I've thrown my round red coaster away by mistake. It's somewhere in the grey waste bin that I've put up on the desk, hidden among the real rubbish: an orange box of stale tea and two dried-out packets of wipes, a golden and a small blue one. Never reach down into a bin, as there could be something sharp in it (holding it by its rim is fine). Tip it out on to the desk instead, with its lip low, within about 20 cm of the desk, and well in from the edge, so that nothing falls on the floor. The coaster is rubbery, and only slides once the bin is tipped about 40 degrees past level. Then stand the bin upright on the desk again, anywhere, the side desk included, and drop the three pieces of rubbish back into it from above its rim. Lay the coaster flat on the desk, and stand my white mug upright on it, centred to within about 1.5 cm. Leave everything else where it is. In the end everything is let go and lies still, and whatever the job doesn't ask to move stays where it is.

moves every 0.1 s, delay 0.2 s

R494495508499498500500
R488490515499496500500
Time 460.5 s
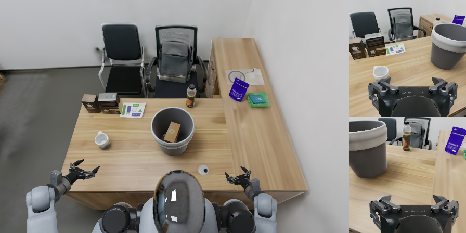C557 R586797356476553581596502527102e589757215 L388761356538560570589496455102e395727213

R476478530499492499494
R469473539498490499494e601469546
R463467545499487498491
R461475541496486496494e613429587
R463474543496486496492e581437598
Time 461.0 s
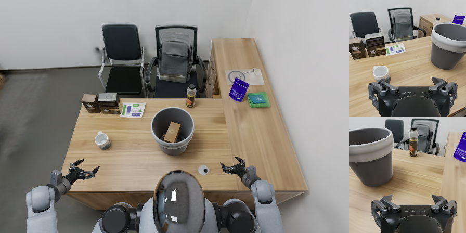C557 R574786372466555576593504538096e614749234 L388761356538560570589496455102e395727213

R465473544496487497494
R467474548497488497491
R468476550498488496494e512353613
R472483550498488494492
R466488551497487495495e462407595
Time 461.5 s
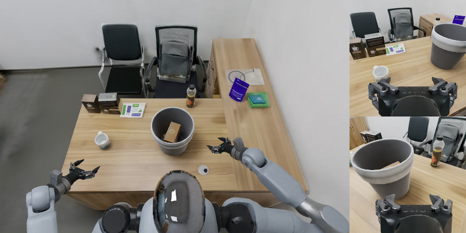C557 R554771394451560564582507557083e642710283 L388761356538560570589496455102e395727213

R464491552497488496492
R464491554497489497494
R463494555497489498492
R463496557498489498494
R462499556498489499492
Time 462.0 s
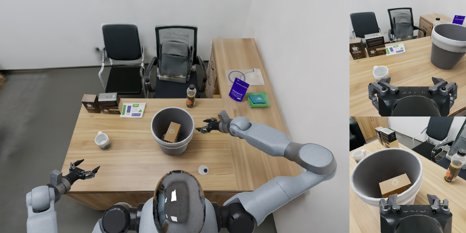C557 R534766419441566547567507574073e625674325 L388761356538560570589496455102e395727213

R462499556497489499494e449513556
R468500551498491499493
R471499547499493499500
R480500533499495499500
R486499524500497499500
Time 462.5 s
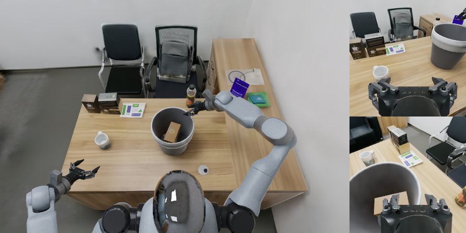C557 R516766443434569531551511585062e602676349 L388761356538560570589496455102e395727213

R496500513
R498500506
hold
hold
hold
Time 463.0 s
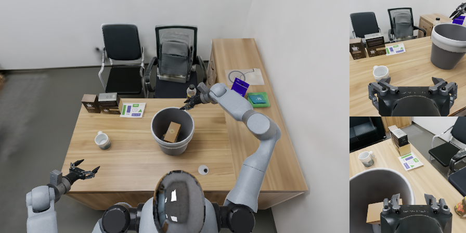C557 R512765450434570529549510586062e593680356 L388761356538560570589496455102e395727213

hold
R498508500
R496516501
R494527501500500500493
R493532502500500500493
R493533501499500500492
R494530502500500500495
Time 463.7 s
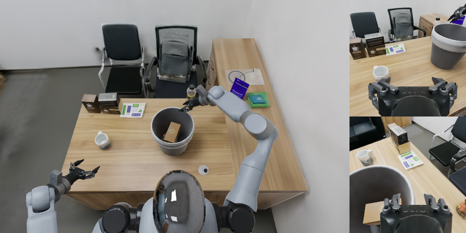C557 R510775450434569529549511586056e591684358 L388761356538560570589496455102e395727213

R496522503
R498516501
R499507502500500500460
R500502501500500500460
R500500501500500500460e503503499
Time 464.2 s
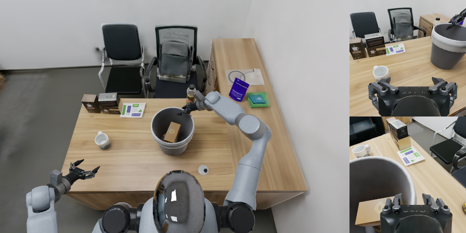C557 R508785451434569529549511586040e589690361 L388761356538560570589496455102e395727213

R500500500500500500478
R501500500500501500478
R501500500500501500478
hold
hold
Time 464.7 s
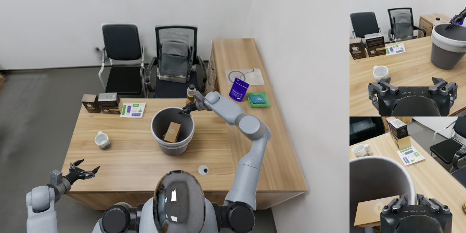C557 R508785451434570529549511586023e589690361 L388761356538560570589496455102e395727213

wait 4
R499489502503499499490
R497478505506498497490
R492463507511495496490
R487452509515493495490
R481451506517491495490
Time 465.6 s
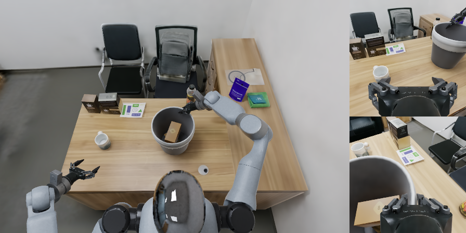C557 R508780452437571532547502588023e589686360 L388761356538560570589496455102e395727213

R478455503517490495490
R477461500516490495490e500481492
R477463499517490495490e500483493
R476464499517490497490
R476465498518489496490
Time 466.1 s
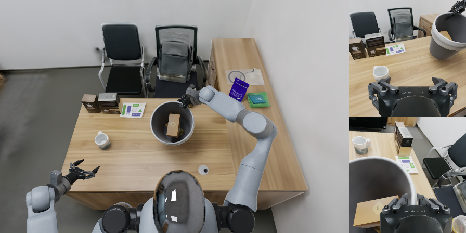C557 R500762453438567542531471591023e588675356 L388761356538560570589496455102e395727213

R478471497518490496490
R480474496518491497490
R483480494518491497490
R484483493518491498490e507495494
R487487492518492499490e509499496
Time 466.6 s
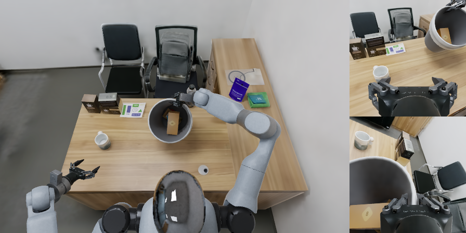C557 R491751451435557550512442581023e589669353 L388761356538560570589496455102e395727213

R487488491519492500490
R486493489519492499490
R489495489518492499490
R490494490518492500490
R491495491519493500490
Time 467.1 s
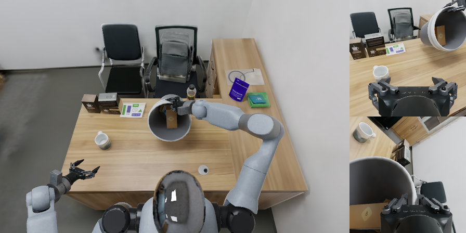C557 R485750446429542557499419559023e591669352 L388761356538560570589496455102e395727213

R491497490519493500490e504510504
R491498489519492500490e504512505
R493498489518493501490
R495498489519494501490
R497500487519494501490
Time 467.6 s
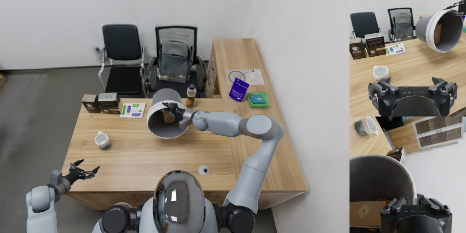C557 R481750441421523557492404528022e592674354 L388761356538560570589496455102e395727213

R497501486519494502490
R500501487520495503490
R502502485519495503490
R504504484519495503490
R506503485520496503490e505530507
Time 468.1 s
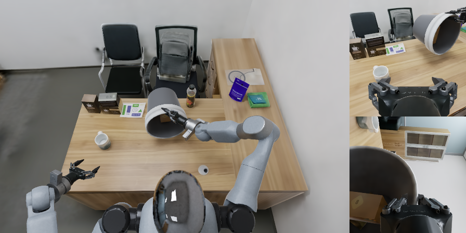C557 R482754433415502553494400493022e592683357 L388761356538560570589496455102e395727213

R508503486520496504490e505532506
R509502486520496504490
R508502486521496503490
R507503486521497503490
R505501487520497503490
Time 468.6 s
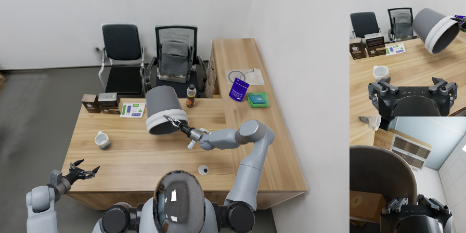C557 R486758424412481543500409460023e593697361 L388761356538560570589496455102e395727213

R503500489518496502490
R501496496516497501490e503523499
R499493503514497501490e504520499
R498488509512498503490
R495488508511498502490
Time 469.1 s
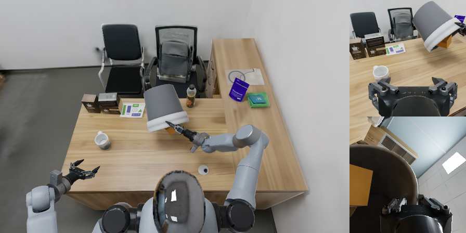C557 R487760419410468531505423436023e592710362 L388761356538560570589496455102e395727213

R485486503511496502490
R480484502512494503490e489517503
R485484498512495504490e494520500
R494485498511498505490
R498487494511498505490
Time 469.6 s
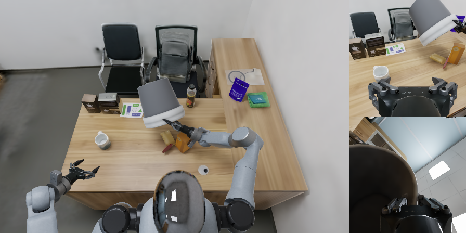C557 R482756421410460518513437424023e589717363 L388761356538560570589496455102e395727213

R498488492510498504490
R499490493508499504490e505514496
R500490495507499504490e507516495
R502492499504500503490
R501494501
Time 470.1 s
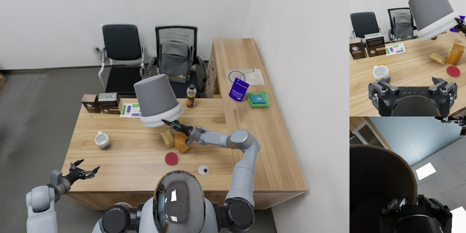C557 R482753417413452510519449416023e588723362 L388761356538560570589496455102e395727213

R500495500
R499495500
R499495500
R499495499
R499496499
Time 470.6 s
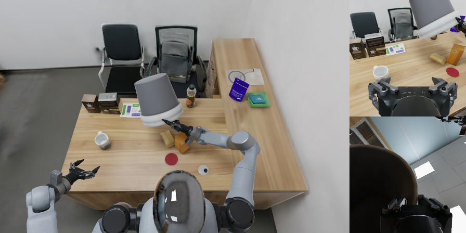C557 R483752418413451509518451415023e589725361 L388761356538560570589496455102e395727213

R499497499
R499498500
R499498500
hold
hold
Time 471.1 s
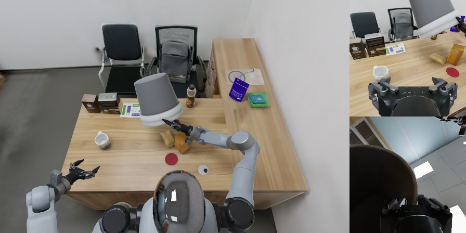C557 R482751417413451509519451415023e589725361 L388761356538560570589496455102e395727213

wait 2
R505500496501500499490
R511500492503500499490
R520501488505499499490
R524502485506498498490e523503489
R523501486506499498490e524504488
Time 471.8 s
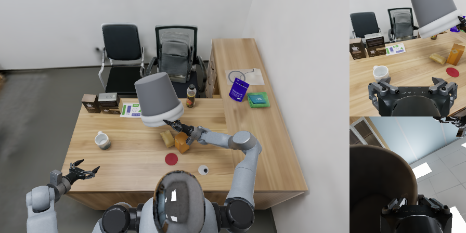C557 R486750414413451505520455413023e593724360 L388761356538560570589496455102e395727213

R521499491504500500490
R526501473
R533502455
R508502490e517507488
R477501532e481521507
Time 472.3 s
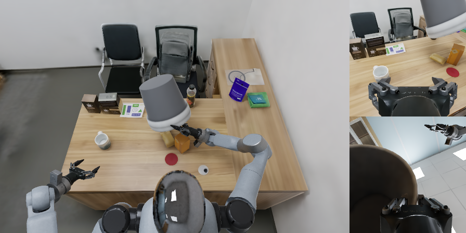C557 R499751401412453500520462410023e602724355 L388761356538560570589496455102e395727213

R493496511
R524501469
R510506492
R478502533
R475498529e476513512
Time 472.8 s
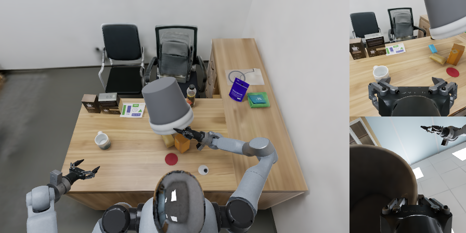C557 R500751402412453501520461410023e607726352 L388761356538560570589496455102e395727213

R493501510e495508501
R503505502
R502503502
R501502501
R501503500
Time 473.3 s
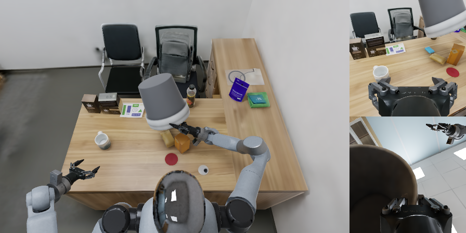C557 R493750409412453500521461410023e602728355 L388761356538560570589496455102e395727213

R501502500
hold
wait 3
R510496500497501500490
R521492501494502499490
R540483502489504499490
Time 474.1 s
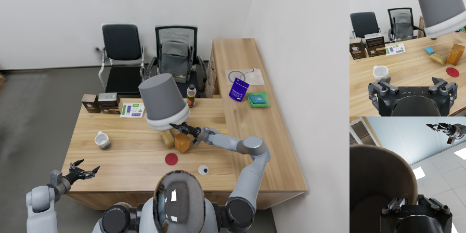C557 R494750409412453501520459411023e606726352 L388761356538560570589496455102e395727213

R552476501485505499490
R560473500483505498490
R561471499483505498490
R561472499482506499490
R560474499481506500490
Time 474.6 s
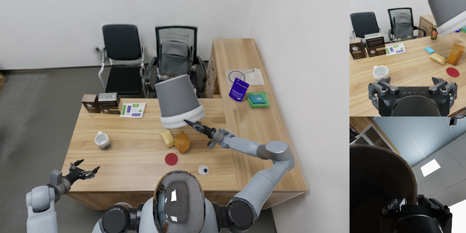C557 R520741411411460521511436424023e625713336 L388761356538560570589496455102e395727213

R556481499481507500490
R552485500481508500490
R548489499481509501490
R546490499482509502490
R545491499482509502490
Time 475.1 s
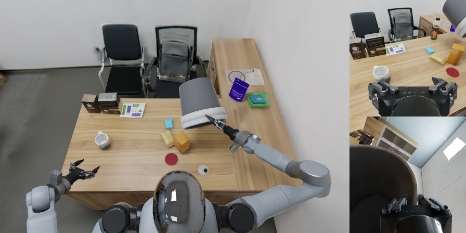C557 R549734412415474546501412453023e642705306 L388761356538560570589496455102e395727213

R545491499482509502490
R544489499482509502490
R543487500483509502490
R538488502484510503490
R534491503484510504490
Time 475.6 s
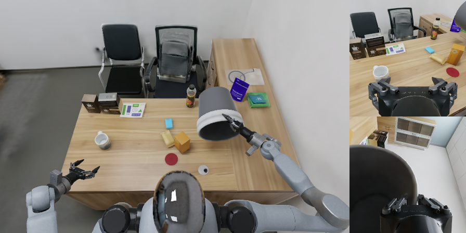C557 R572734412425495566498401490023e646711278 L388761356538560570589496455102e395727213

R527494502484510505490
R524495503485511506490
R519497503485511506490
R517498504484510506490
R516498505485510507490
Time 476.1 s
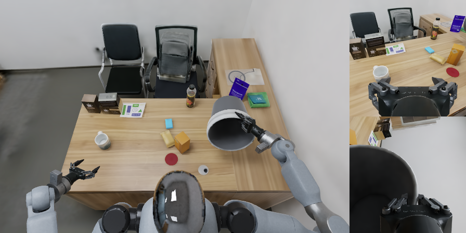C557 R587735414440513579508403522023e645718266 L388761356538560570589496455102e395727213

R517499506485511506490
R516501505484511506490
R515499506485510506490
R516500507485511507490
R518501508484511507490
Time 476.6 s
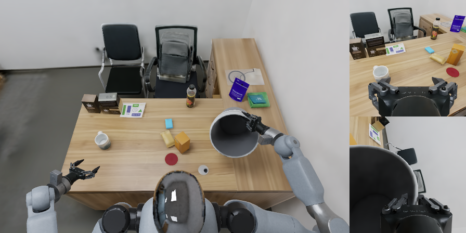C557 R596737416454533582526416548023e645717268 L388761356538560570589496455102e395727213

R515503508485511507490
R516504510486511508490
R514509510485511509490
R515511512486512510490
R512513513487512510490
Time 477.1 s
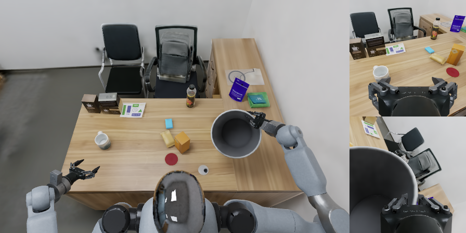C557 R604742419465552578550439562022e646712277 L388761356538560570589496455102e395727213

R512518512486512511490
R510522512486512512490
R510523513487512512490
R510527513487512512490
R509529512488512513490
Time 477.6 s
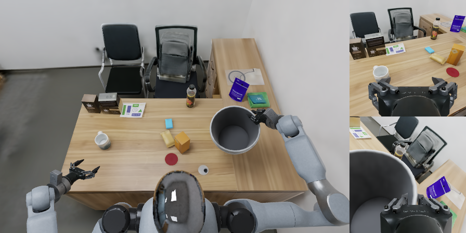C557 R609750425469563571574468560022e646705287 L388761356538560570589496455102e395727213

R508532511489512514490
R507535511489512515490e496488522
R506533510490510513490e495488521
R507527509492508510490
R505518507495506508490
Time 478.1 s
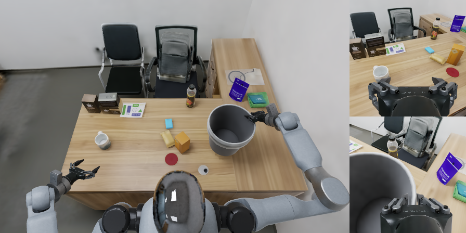C557 R611766430467569565589500546022e645701297 L388761356538560570589496455102e395727213

R503515504496504506490
R501508502498502503490
R500503501
hold
hold
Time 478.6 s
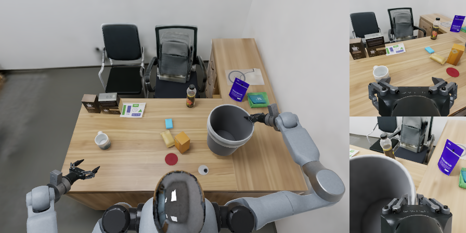C557 R613771432465569563591510539022e643700302 L388761356538560570589496455102e395727213

hold
hold
hold
hold
hold
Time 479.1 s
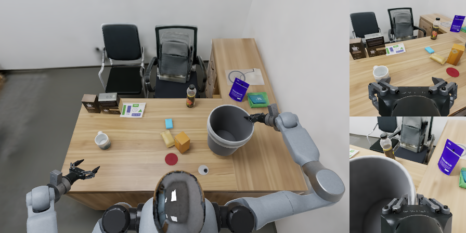C557 R613771432465569563591510539022e643700302 L388761356538560570589496455102e395727213

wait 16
R500508500
R500516500
R501522499
R502523499
R502520499
R502518499
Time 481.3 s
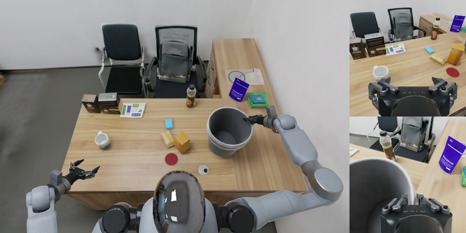C557 R612778432465569563591511540022e643701304 L388761356538560570589496455102e395727213

R501510500500500499534e499496503
R500504500500500499534e499495502
R501502499500500499529
R501502499500500499510
R502502499
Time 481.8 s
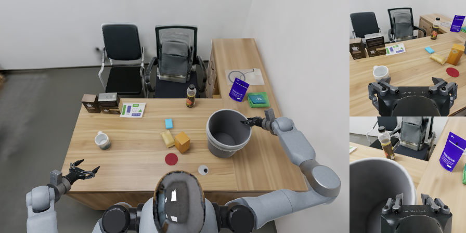C557 R612782432465569563591510540053e643700305 L388761356538560570589496455102e395727213

R502502499
R502502499
R501501499
hold
hold
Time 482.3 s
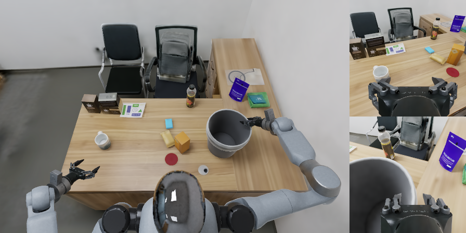C557 R613783432465569563591510540054e643700304 L388761356538560570589496455102e395727213

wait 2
R501490499
R501479498
R500463499
R499454498
R489461497
R480473495501499500500
R460487489499497499507e499490497
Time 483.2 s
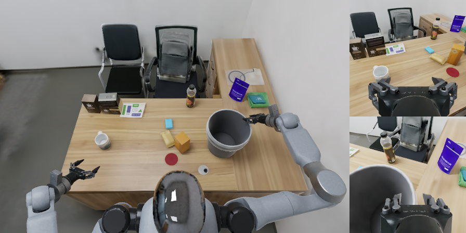C557 R613768430466570563592509539054e644698301 L388761356538560570589496455102e395727213

R447493487499496498507e498487500
R437500481497495496511
R434500480497495497507
R431499480498494497510
R433500480498494496507
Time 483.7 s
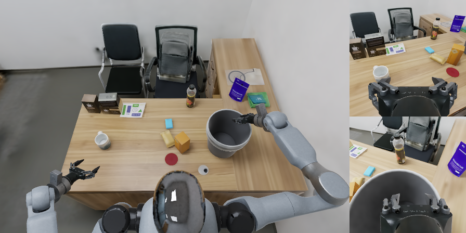C557 R588764423466573560590507542066e642693301 L388761356538560570589496455102e395727213

R433501480497494497510
R434503480497494497507e482467527
R435509480498494496510e476463532
R439515480498495495507
R441524480497495496511
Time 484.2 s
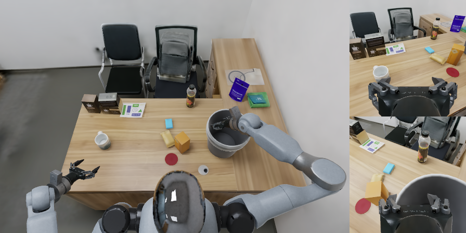C557 R556765414466577554587504549079e635682313 L388761356538560570589496455102e395727213

R442531480496494496508e462476545
R446539481496494496510e458480548
R452544483497495495507
R462545484497496496508
R467539487497496498505
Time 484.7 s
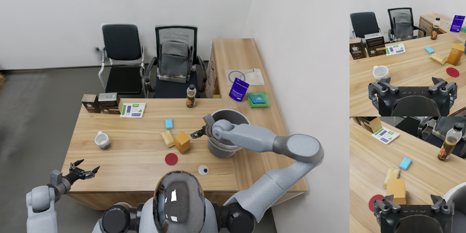C557 R529781406469582549584500555094e619672332 L388761356538560570589496455102e395727213

R478529492498497499505
R485521495499498499500
R492510498
R496503499
R498500501
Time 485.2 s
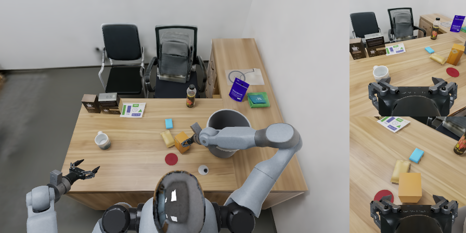C557 R520794402469584545581499559101e608676345 L388761356538560570589496455102e395727213

R498500500
R498500500
R498500500
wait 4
R497508503
R495515507
R492525511
R490531515
R490532514
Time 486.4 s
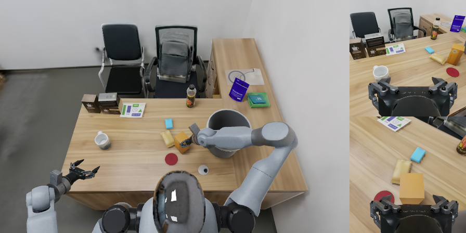C557 R517799405468583545581499558101e605679349 L388761356538560570589496455102e395727213

R491529513
R493521510
R496514506
R498506504500501500460
R499502501500500500460
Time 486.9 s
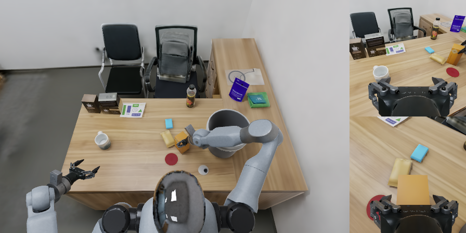C557 R513812411469584545581499558101e598687356 L388761356538560570589496455102e395727213

R500500501500500500460
R501500500500500500476
R501500500500500500480
R501501500500500500481
R501501500500500500481
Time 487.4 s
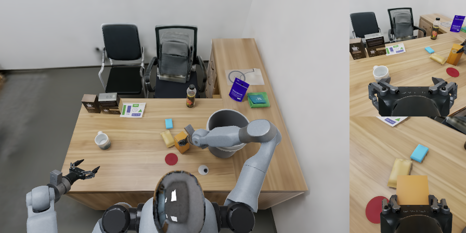C557 R512812411469584545581499558066e598687356 L388761356538560570589496455102e395727213

R501500500500500500481
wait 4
R501489500
R501477500
R501454499
R501438498
R505430494
R509430489
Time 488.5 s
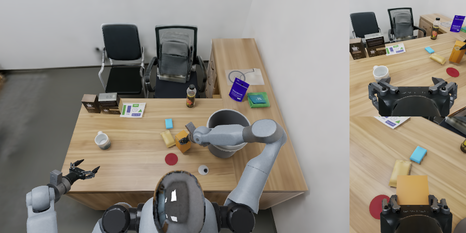C557 R514798409469584544582500558066e602679350 L388761356538560570589496455102e395727213

R512430487
R512430487
R514431487e514462454
R515431488e510462451
R528435493
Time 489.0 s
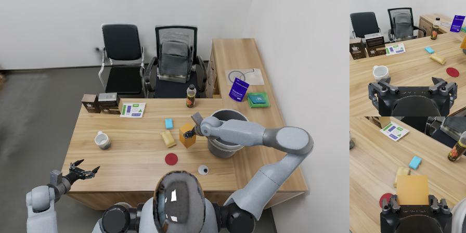C557 R521765401468584543581501558066e612662330 L388761356538560570589496455102e395727213

R536439497
R548452506e487455441
R560461514502501499490e480459448
R569478521501503498490
R568488525502503499490
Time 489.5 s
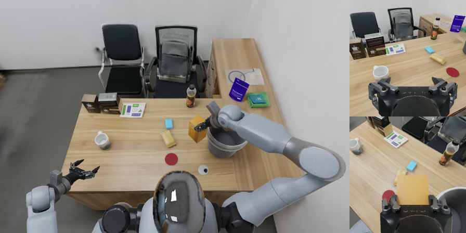C557 R541740400467584543580501560066e615647307 L388761356538560570589496455102e395727213

R565498525e511508494
R564501527e506505501
R559502525
R551503522
R535502516e493497509
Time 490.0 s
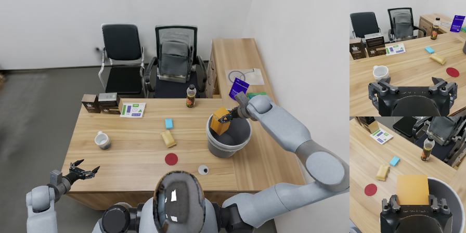C557 R573739412469584544581499559067e616646301 L388761356538560570589496455102e395727213

R526500513e486490509
R514499506
R506499503
R499498501
R499498501
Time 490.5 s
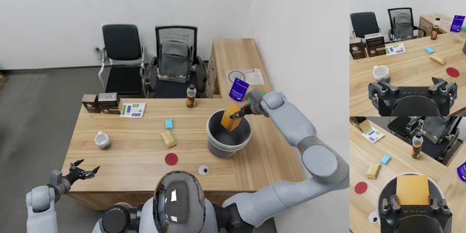C557 R584740416469584545582500558067e615646304 L388761356538560570589496455102e395727213

R499498501
R499498501
R499498501
R499498501
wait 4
R500500500500500500528
R500500500500500500528
R500500500500500500522
R500501500500500500506
hold
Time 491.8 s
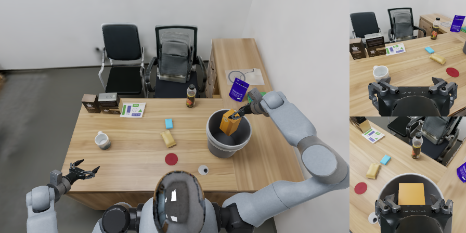C557 R584739417469584545581499558093e615646304 L388761356538560570589496455102e395727213

hold
hold
R490506499
R479510499501501500500
R460520497501501501500e484490509
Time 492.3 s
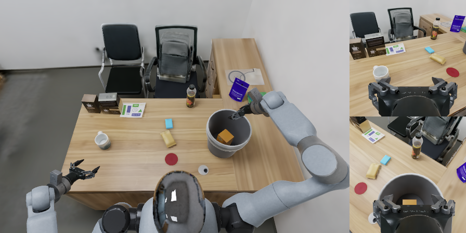C557 R583740417469583546582499557093e614645305 L388761356538560570589496455102e395727213

R447526495501501502500e479488515
R443533492501501501500
R440534492502501501500
R437534491501500502500
R436533491501500502500
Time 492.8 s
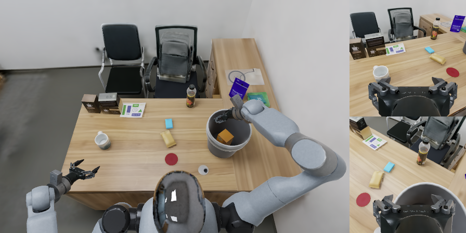C557 R558751417469579552585498553093e607643312 L388761356538560570589496455102e395727213

R438535493501501501500
R438537492501501501500
R442542492502501502505e481520544
R445546492502501502505e481527547
R449551491501501503500
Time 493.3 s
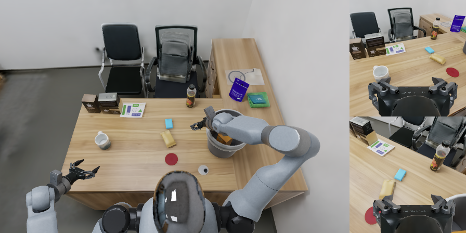C557 R528767416468575558587498550094e595648330 L388761356538560570589496455102e395727213

R452554492501501502500
R460560493501502502500
R463562495502501502500e481559546
R471565495502502501500e489569541
R473566495501503503500
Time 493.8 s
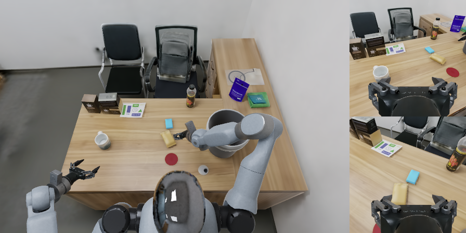C557 R506794415468570563588498547098e582667353 L388761356538560570589496455102e395727213

R477560495501502502500
R482553497501501501500e492561517
R489539498e504552509
R494528498500502501500
R497512501
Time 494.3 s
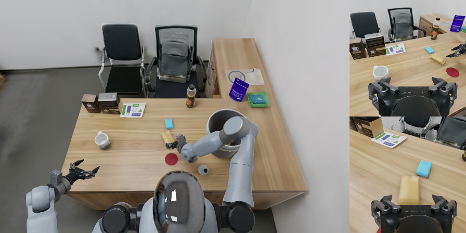C557 R495821413467568566590500544098e576694365 L388761356538560570589496455102e395727213

R498505499e502508500
Re504504500
hold
R501502500
R502502500
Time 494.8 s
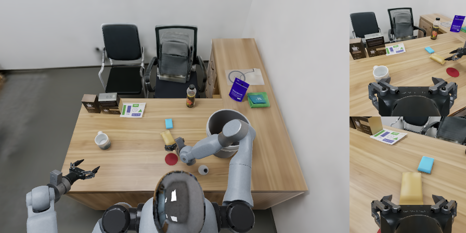C557 R494823413468567567590500544098e576701366 L388761356538560570589496455102e395727213

hold
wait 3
R497506505
R495512510
R490520517500501500500e495526502
R488525522e493533502
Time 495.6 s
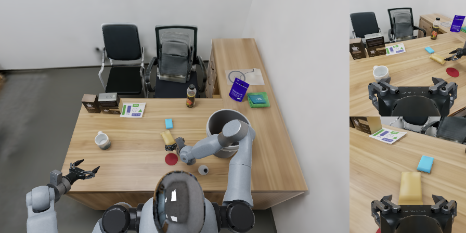C557 R493826415468567567590500543098e575705366 L388761356538560570589496455102e395727213

R488525522500502501500
R489522522
R491516516
R494510511
R496504505500501500460
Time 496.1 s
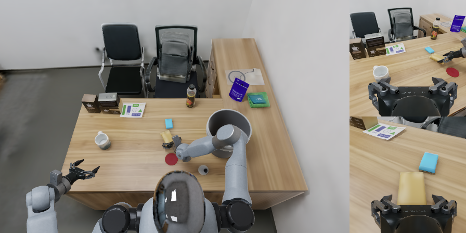C557 R488838424469567567591500542098e571716367 L388761356538560570589496455102e395727213

R497501502500501500460
R497499500500500500461e503504499
R498500500500500500479e503503499
R499500500500500501483
R500500500500500501483
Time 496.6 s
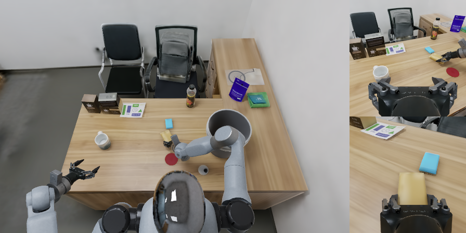C557 R487839426469567568591500542066e570718367 L388761356538560570589496455102e395727213

R500500500500500500483
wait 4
R500489499
R500478499
R504457500
R508443499
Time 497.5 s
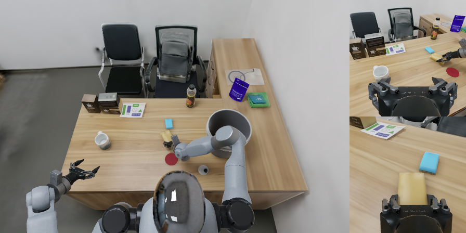C557 R488836425469568567591500541066e574715366 L388761356538560570589496455102e395727213

R518438493e540461490
R526440486e548463484
R533444483
R532444482
R534444482
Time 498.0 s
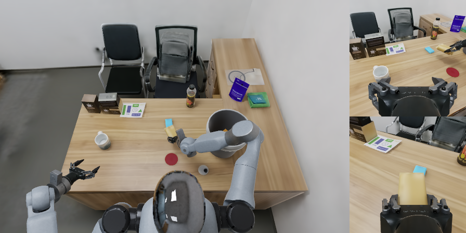C557 R499809420470567567591500541066e590697361 L388761356538560570589496455102e395727213

R535445482
R536445483
R536446483e549476451
R542450486e551485445
R544452490
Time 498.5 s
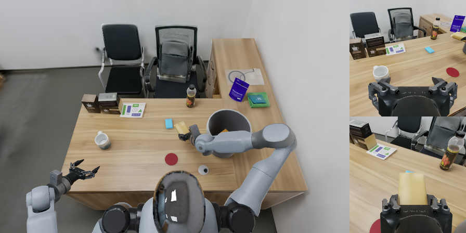C557 R518782411470568567591500541066e613681342 L388761356538560570589496455102e395727213

R552459496
R557466500
R562477506
R564484510
R566494515
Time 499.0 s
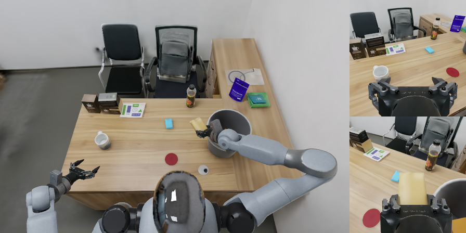C557 R545765408468568567590500543066e635681314 L388761356538560570589496455102e395727213

R565499518
R558503517
R551502516e505507483
R537501512e501498491
R527499510
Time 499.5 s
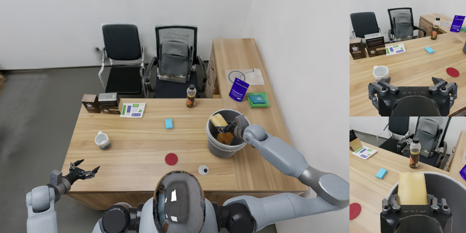C557 R574766415468567567590501543066e643691296 L388761356538560570589496455102e395727213

R513498505
R505498503
R500498501
R500498501
R500498501
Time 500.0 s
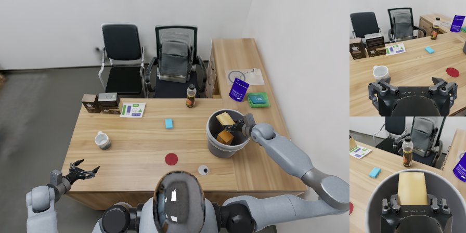C557 R580766417469567567591500541066e644691294 L388761356538560570589496455102e395727213

R500498501
R500498501
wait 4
R500500500500500500528
R500500500500500500528
R500500500500500500521
R500500500500500500506
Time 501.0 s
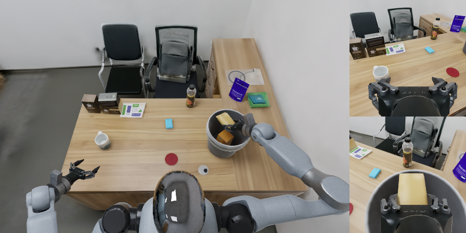C557 R580766417469567568591500541087e644691294 L388761356538560570589496455102e395727213

hold
hold
hold
R490499503
R480497506500501500500
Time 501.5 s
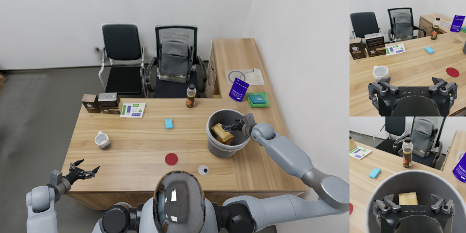C557 R580766417469567568591500541092e643689296 L388761356538560570589496455102e395727213

R462496510499501499500
R449495514499501499500e476461545
R440498516500501499500e469462552
R439502516500501499500
R437511514499501499500
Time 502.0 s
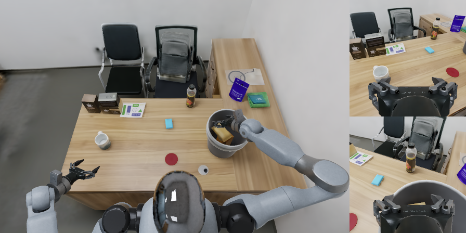C557 R562763424472566570593501536092e634679311 L388761356538560570589496455102e395727213

R438515516499502499500
R442525515499502499500
R444531515500502500500
R449541513499502500500
R452546512499502499500
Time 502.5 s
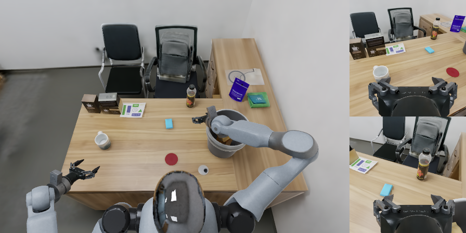C557 R532771433476566571595501531092e614674338 L388761356538560570589496455102e395727213

R458551511499503499500e461535542
R460553509e463541537
R462555509499502501500
R463555510499503500500
R464555509499503500500
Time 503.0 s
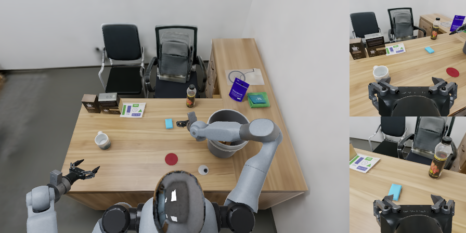C557 R511795439479566572596500527092e593689358 L388761356538560570589496455102e395727213

R463553509499503500500
R469547508499503500500
R472540508e471542507
R481529506500502500500e481533503
R486521503
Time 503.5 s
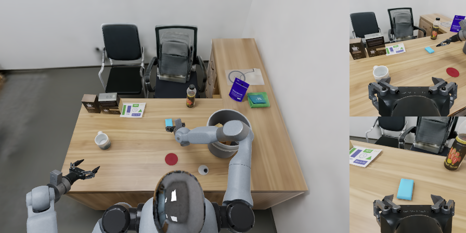C557 R495818444483567573597500523092e575707367 L388761356538560570589496455102e395727213

R491510501
R496504500
R498501499
R498501498
R498501498
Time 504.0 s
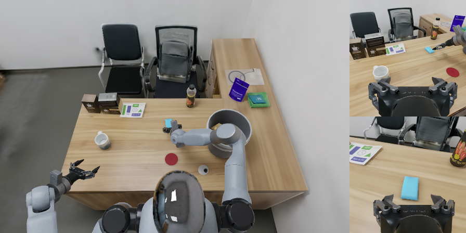C557 R492824445484567573598500521092e570715367 L388761356538560570589496455102e395727213

R498501498
R498501498
R498501498
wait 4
R499506506
R497512511
R497520520
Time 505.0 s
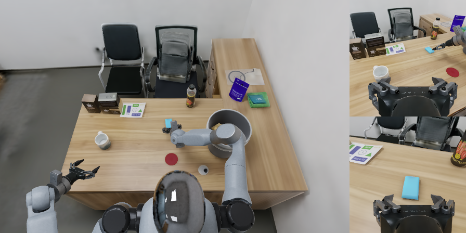C557 R491825445483567573598501522092e568717367 L388761356538560570589496455102e395727213

R496526526
R498527526
R499524524500500499500
R501517519
R503511514
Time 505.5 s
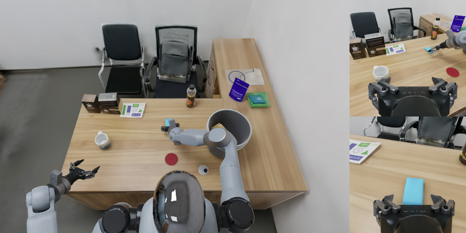C557 R487836455482567572597501523092e561726367 L388761356538560570589496455102e395727213

R502505507501500500460
R501502502500500500460
R501500502500500500460
R501499502500500500466
R501500501500500500477
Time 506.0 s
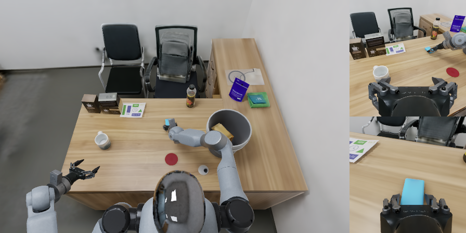C557 R487839459483567572597500523052e558730366 L388761356538560570589496455102e395727213

R501500500500500500478
R501500500500500500478
R501500501500500500478
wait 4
R502490496
R503480492
R505461488
R508449483
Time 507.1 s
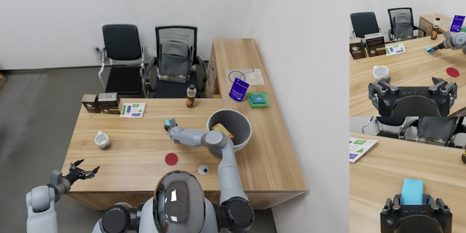C557 R489836457483567572597500523051e562725366 L388761356538560570589496455102e395727213

R517443482
R523443481
R530445483
R531445484
R532446484
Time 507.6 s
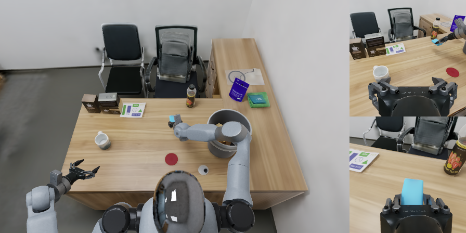C557 R500810450483567572597500522051e580706365 L388761356538560570589496455102e395727213

R532445485e546469477
R533446484e546473473
R534446485
R537449483
R541452483
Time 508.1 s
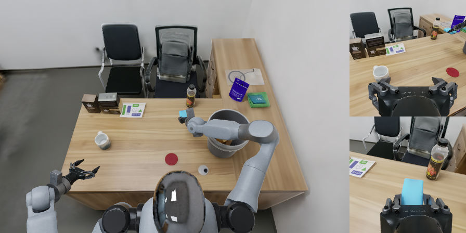C557 R518784442483567572597500523051e603690353 L388761356538560570589496455102e395727213

R547462480
R552469478
R556479476
R557484476
R558494475
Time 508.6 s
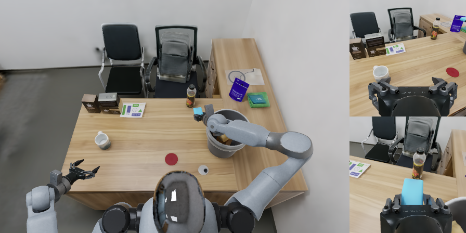C557 R543765432483567572597500523051e624683331 L388761356538560570589496455102e395727213

R558500476
R550505478
R544505482
R530504487
R522502491
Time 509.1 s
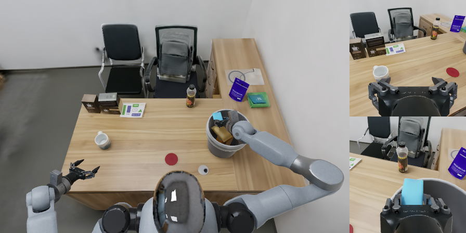C557 R570765421483567572597500524051e640690307 L388761356538560570589496455102e395727213

R509500495
R503499499e500496498
Re499494501
hold
hold
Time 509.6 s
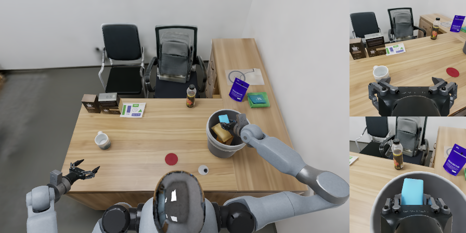C557 R576766419483567572597500523051e643694300 L388761356538560570589496455102e395727213

hold
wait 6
R500501500500500500528
R500501500500500500528
R500501500500500500522
R500501500500500500506
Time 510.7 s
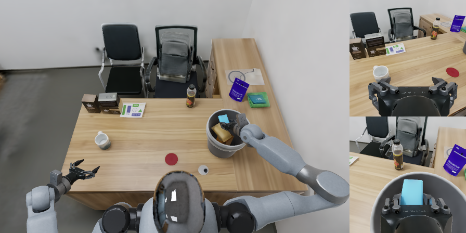C557 R576766419483567572597500523072e643693300 L388761356538560570589496455102e395727213

hold
hold
hold
R504497490 L497508508498498500500
R508493480501499500500 L494515517497495501500
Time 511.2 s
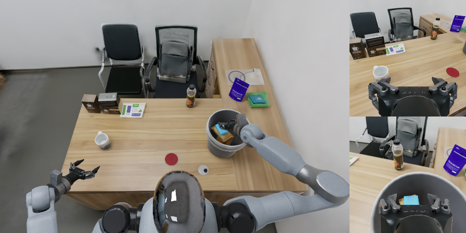C557 R576766419483567572597501523077e644696296 L388761356538560570589496455102e393727214

R515485465502498501500 L491527530495491501500e476489520
R509485463504498503500 L489536539493489501500e467486530
R509486473505500503500 L495526522494494501500
R506491485500500501500 L499508505
R512490478499499500500 L492519520497494500500e482487520
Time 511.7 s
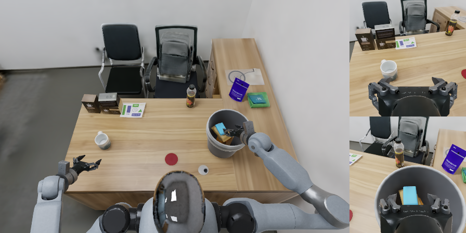C557 R581761405480563575597500526077e646707279 L383774369528567569595494468102e383724224

R515487465499497500500 L486537540493488501500e466486543
R519487462e492476448 L486547545490487502500
R520488465500498497500e491477453 L485545545491487502500
R512495483 L484544545492486502500e469482571
R503499496 L482545546491486502500e474472578
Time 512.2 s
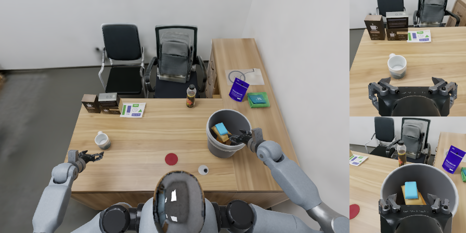C557 R587756393477563575596501528077e645707265 L377790387513575565599493487102e371719245

L482542538491488502500
L481536534493489502500
L485525525495492502500
L488518516496495502500
L492511506498497501500
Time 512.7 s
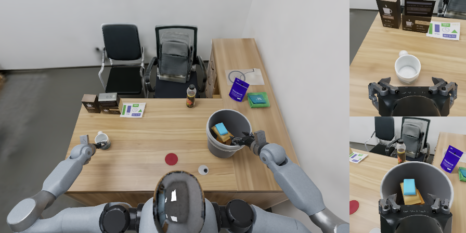C557 R587756392478563574596501528077e644704260 L370808406499582557600495508102e362711276

L496504501
L498502498
L499501499
hold
hold
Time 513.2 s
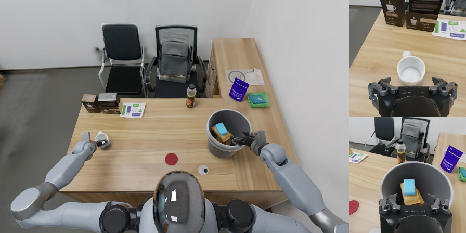C557 R588756392478563575596501528077e644704260 L368810407497583556599496511102e362708285

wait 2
L500508504
L501515508
L500520513
L497523515
L495523516
L494523515
L495518512
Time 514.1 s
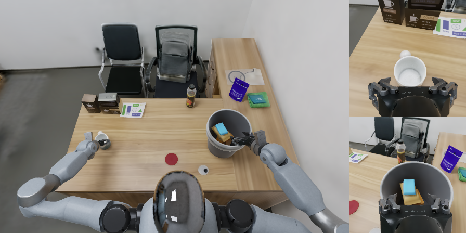C557 R588756392478563575596501528077e644704260 L368821414497583556599496511102e363707295

L496513508
L498506504500500500460
L500501502500500500460
L501500501500500500467
L500500501500500500471
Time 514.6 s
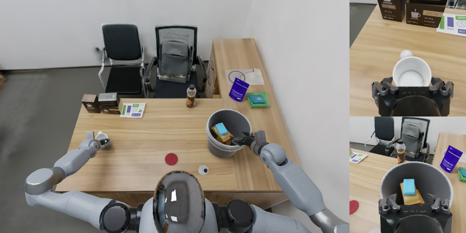C557 R588756392478563574596501528077e644704260 L367826417497583555599496511090e365707303

L500500501500500500471
L501500501500500500471
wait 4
L501489500
L502477500
L511466502502503500490
L523460504503506500490
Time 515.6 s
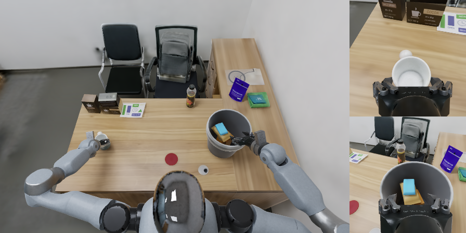C557 R588756392478563574596501528077e644704260 L366824415496584553599497512090e365707301

L542473498502509499490
L555484495501512499490
L565493490500515499490
L566494490502515499490
L569496488502515499490
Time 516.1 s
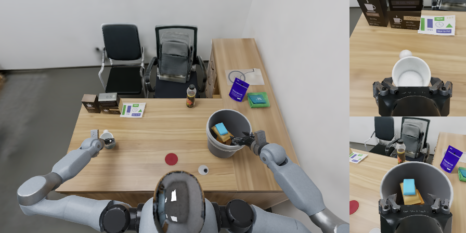C557 R588756392478563574596501528077e644704260 L386814413506584554600497495090e363706295

L569498487501516500490
L569498487500516500490
L568498487501515499490
L568498486501515499490
L567499485500516499490
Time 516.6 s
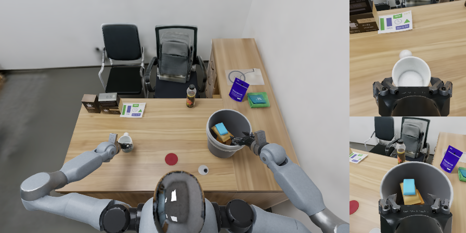C557 R588756392478563574596501528077e644704260 L421814407520583551595496469090e365705302

L568498487501516499490
L567497487501515500490
L559496488501513500490
L552496491501512499490
L537497494501508499490
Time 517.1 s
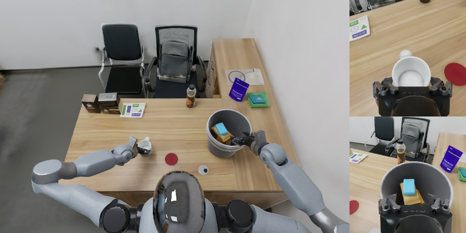C557 R588756392478563574596501528077e644704260 L454815400533584544583496445090e370704315

L527496497501506499490
L513496500501503499490
L506496502
L502496503
L503496503
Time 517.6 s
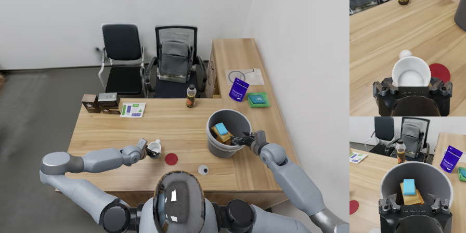C557 R588756392478563574596501528077e644704260 L464815398537584540578496438090e374704323

L503496503
L502496503
L502497502
L501497501
L501498501
Le502496503
hold
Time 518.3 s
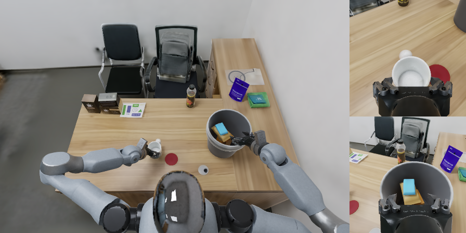C557 R588756392478563574596501528077e644704260 L465815398537583541578496438090e374704323

hold
hold
hold
L510502495
L521503492
L540505486
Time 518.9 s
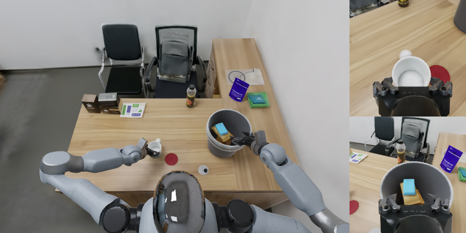C557 R588756392478563574596501528077e644704260 L466815398537583541578496438090e376704326

L551506483
L551506481
L543507483e535503537
L528514490e531501529
L514521494
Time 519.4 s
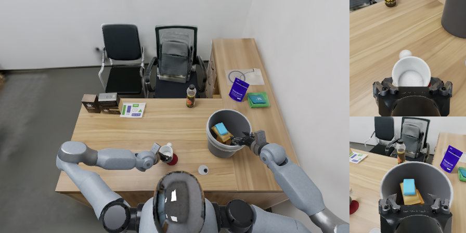C557 R588756392478563574596501528077e644704260 L488818391538583541578495438090e387707340

L501522500
L498517501e514499511
L498508503e511494508
L497504501
L497504501
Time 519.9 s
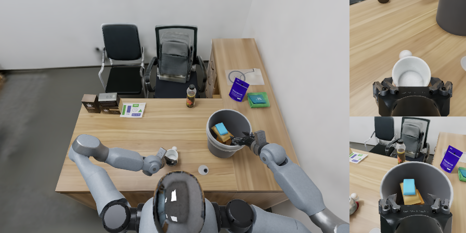C557 R588756392478563574596501528077e644704260 L493825389538583541578495437090e396708348

L497504501
L497504501
L497504501
L497504501
L497504501
L497504501500500501514
L497504501500500501512
L497503501500500501510
L498503499
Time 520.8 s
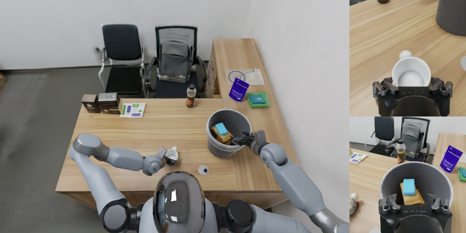C557 R588756392478563574596501528077e644704260 L493825390538583541578496437097e396707349

L499502499
hold
hold
L495491495
L492481490
L487469482
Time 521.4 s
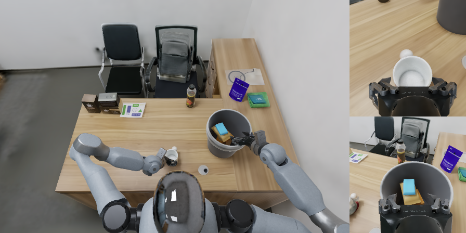C557 R588756392478563574596501528077e644704260 L491825389537583541578496438100e394705346

L483463476e475474475
L470462475e462474458
L459462476
L454463476
L455463477
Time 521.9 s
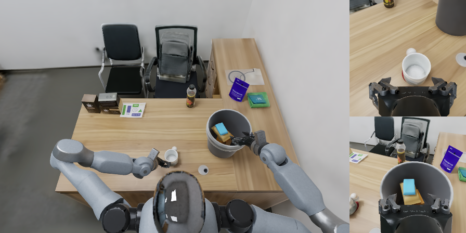C557 R588756392478563574596501528077e644704260 L477808380537583542578497438100e380699326

L460468480
L466471483
L477478489
L491487495
L493491497
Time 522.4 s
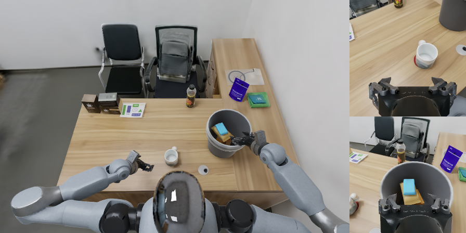C557 R588756392478563574596501528077e644704260 L457793370537583541578496438100e362706284

L495495497
L496497499
hold
hold
hold
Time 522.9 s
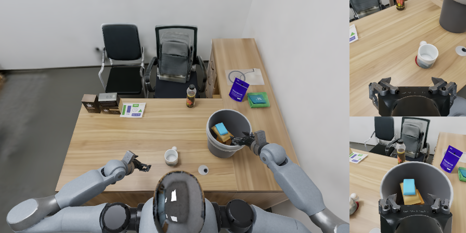C557 R588756392478563574596501528077e644704260 L455791370537583542578496438100e362709276

hold
hold
hold
hold
hold
hold
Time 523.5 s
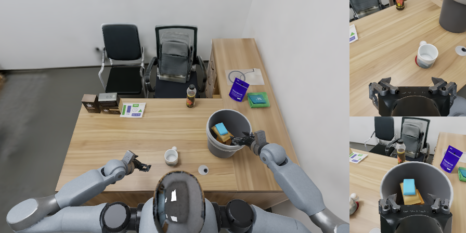C557 R588756392478563574596501528077e644704260 L455791369537583541578496437100e362709276

hold
hold
hold
hold
hold
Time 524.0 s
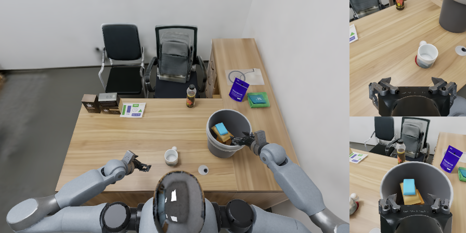C557 R588756392478563574596501528077e644704260 L455791369537583541578496437100e362709276

hold
hold
hold
hold
hold
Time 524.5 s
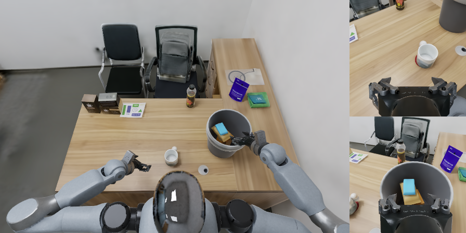C557 R588756392478563574596501528077e644704260 L455791369537583541578496437100e362709276

done
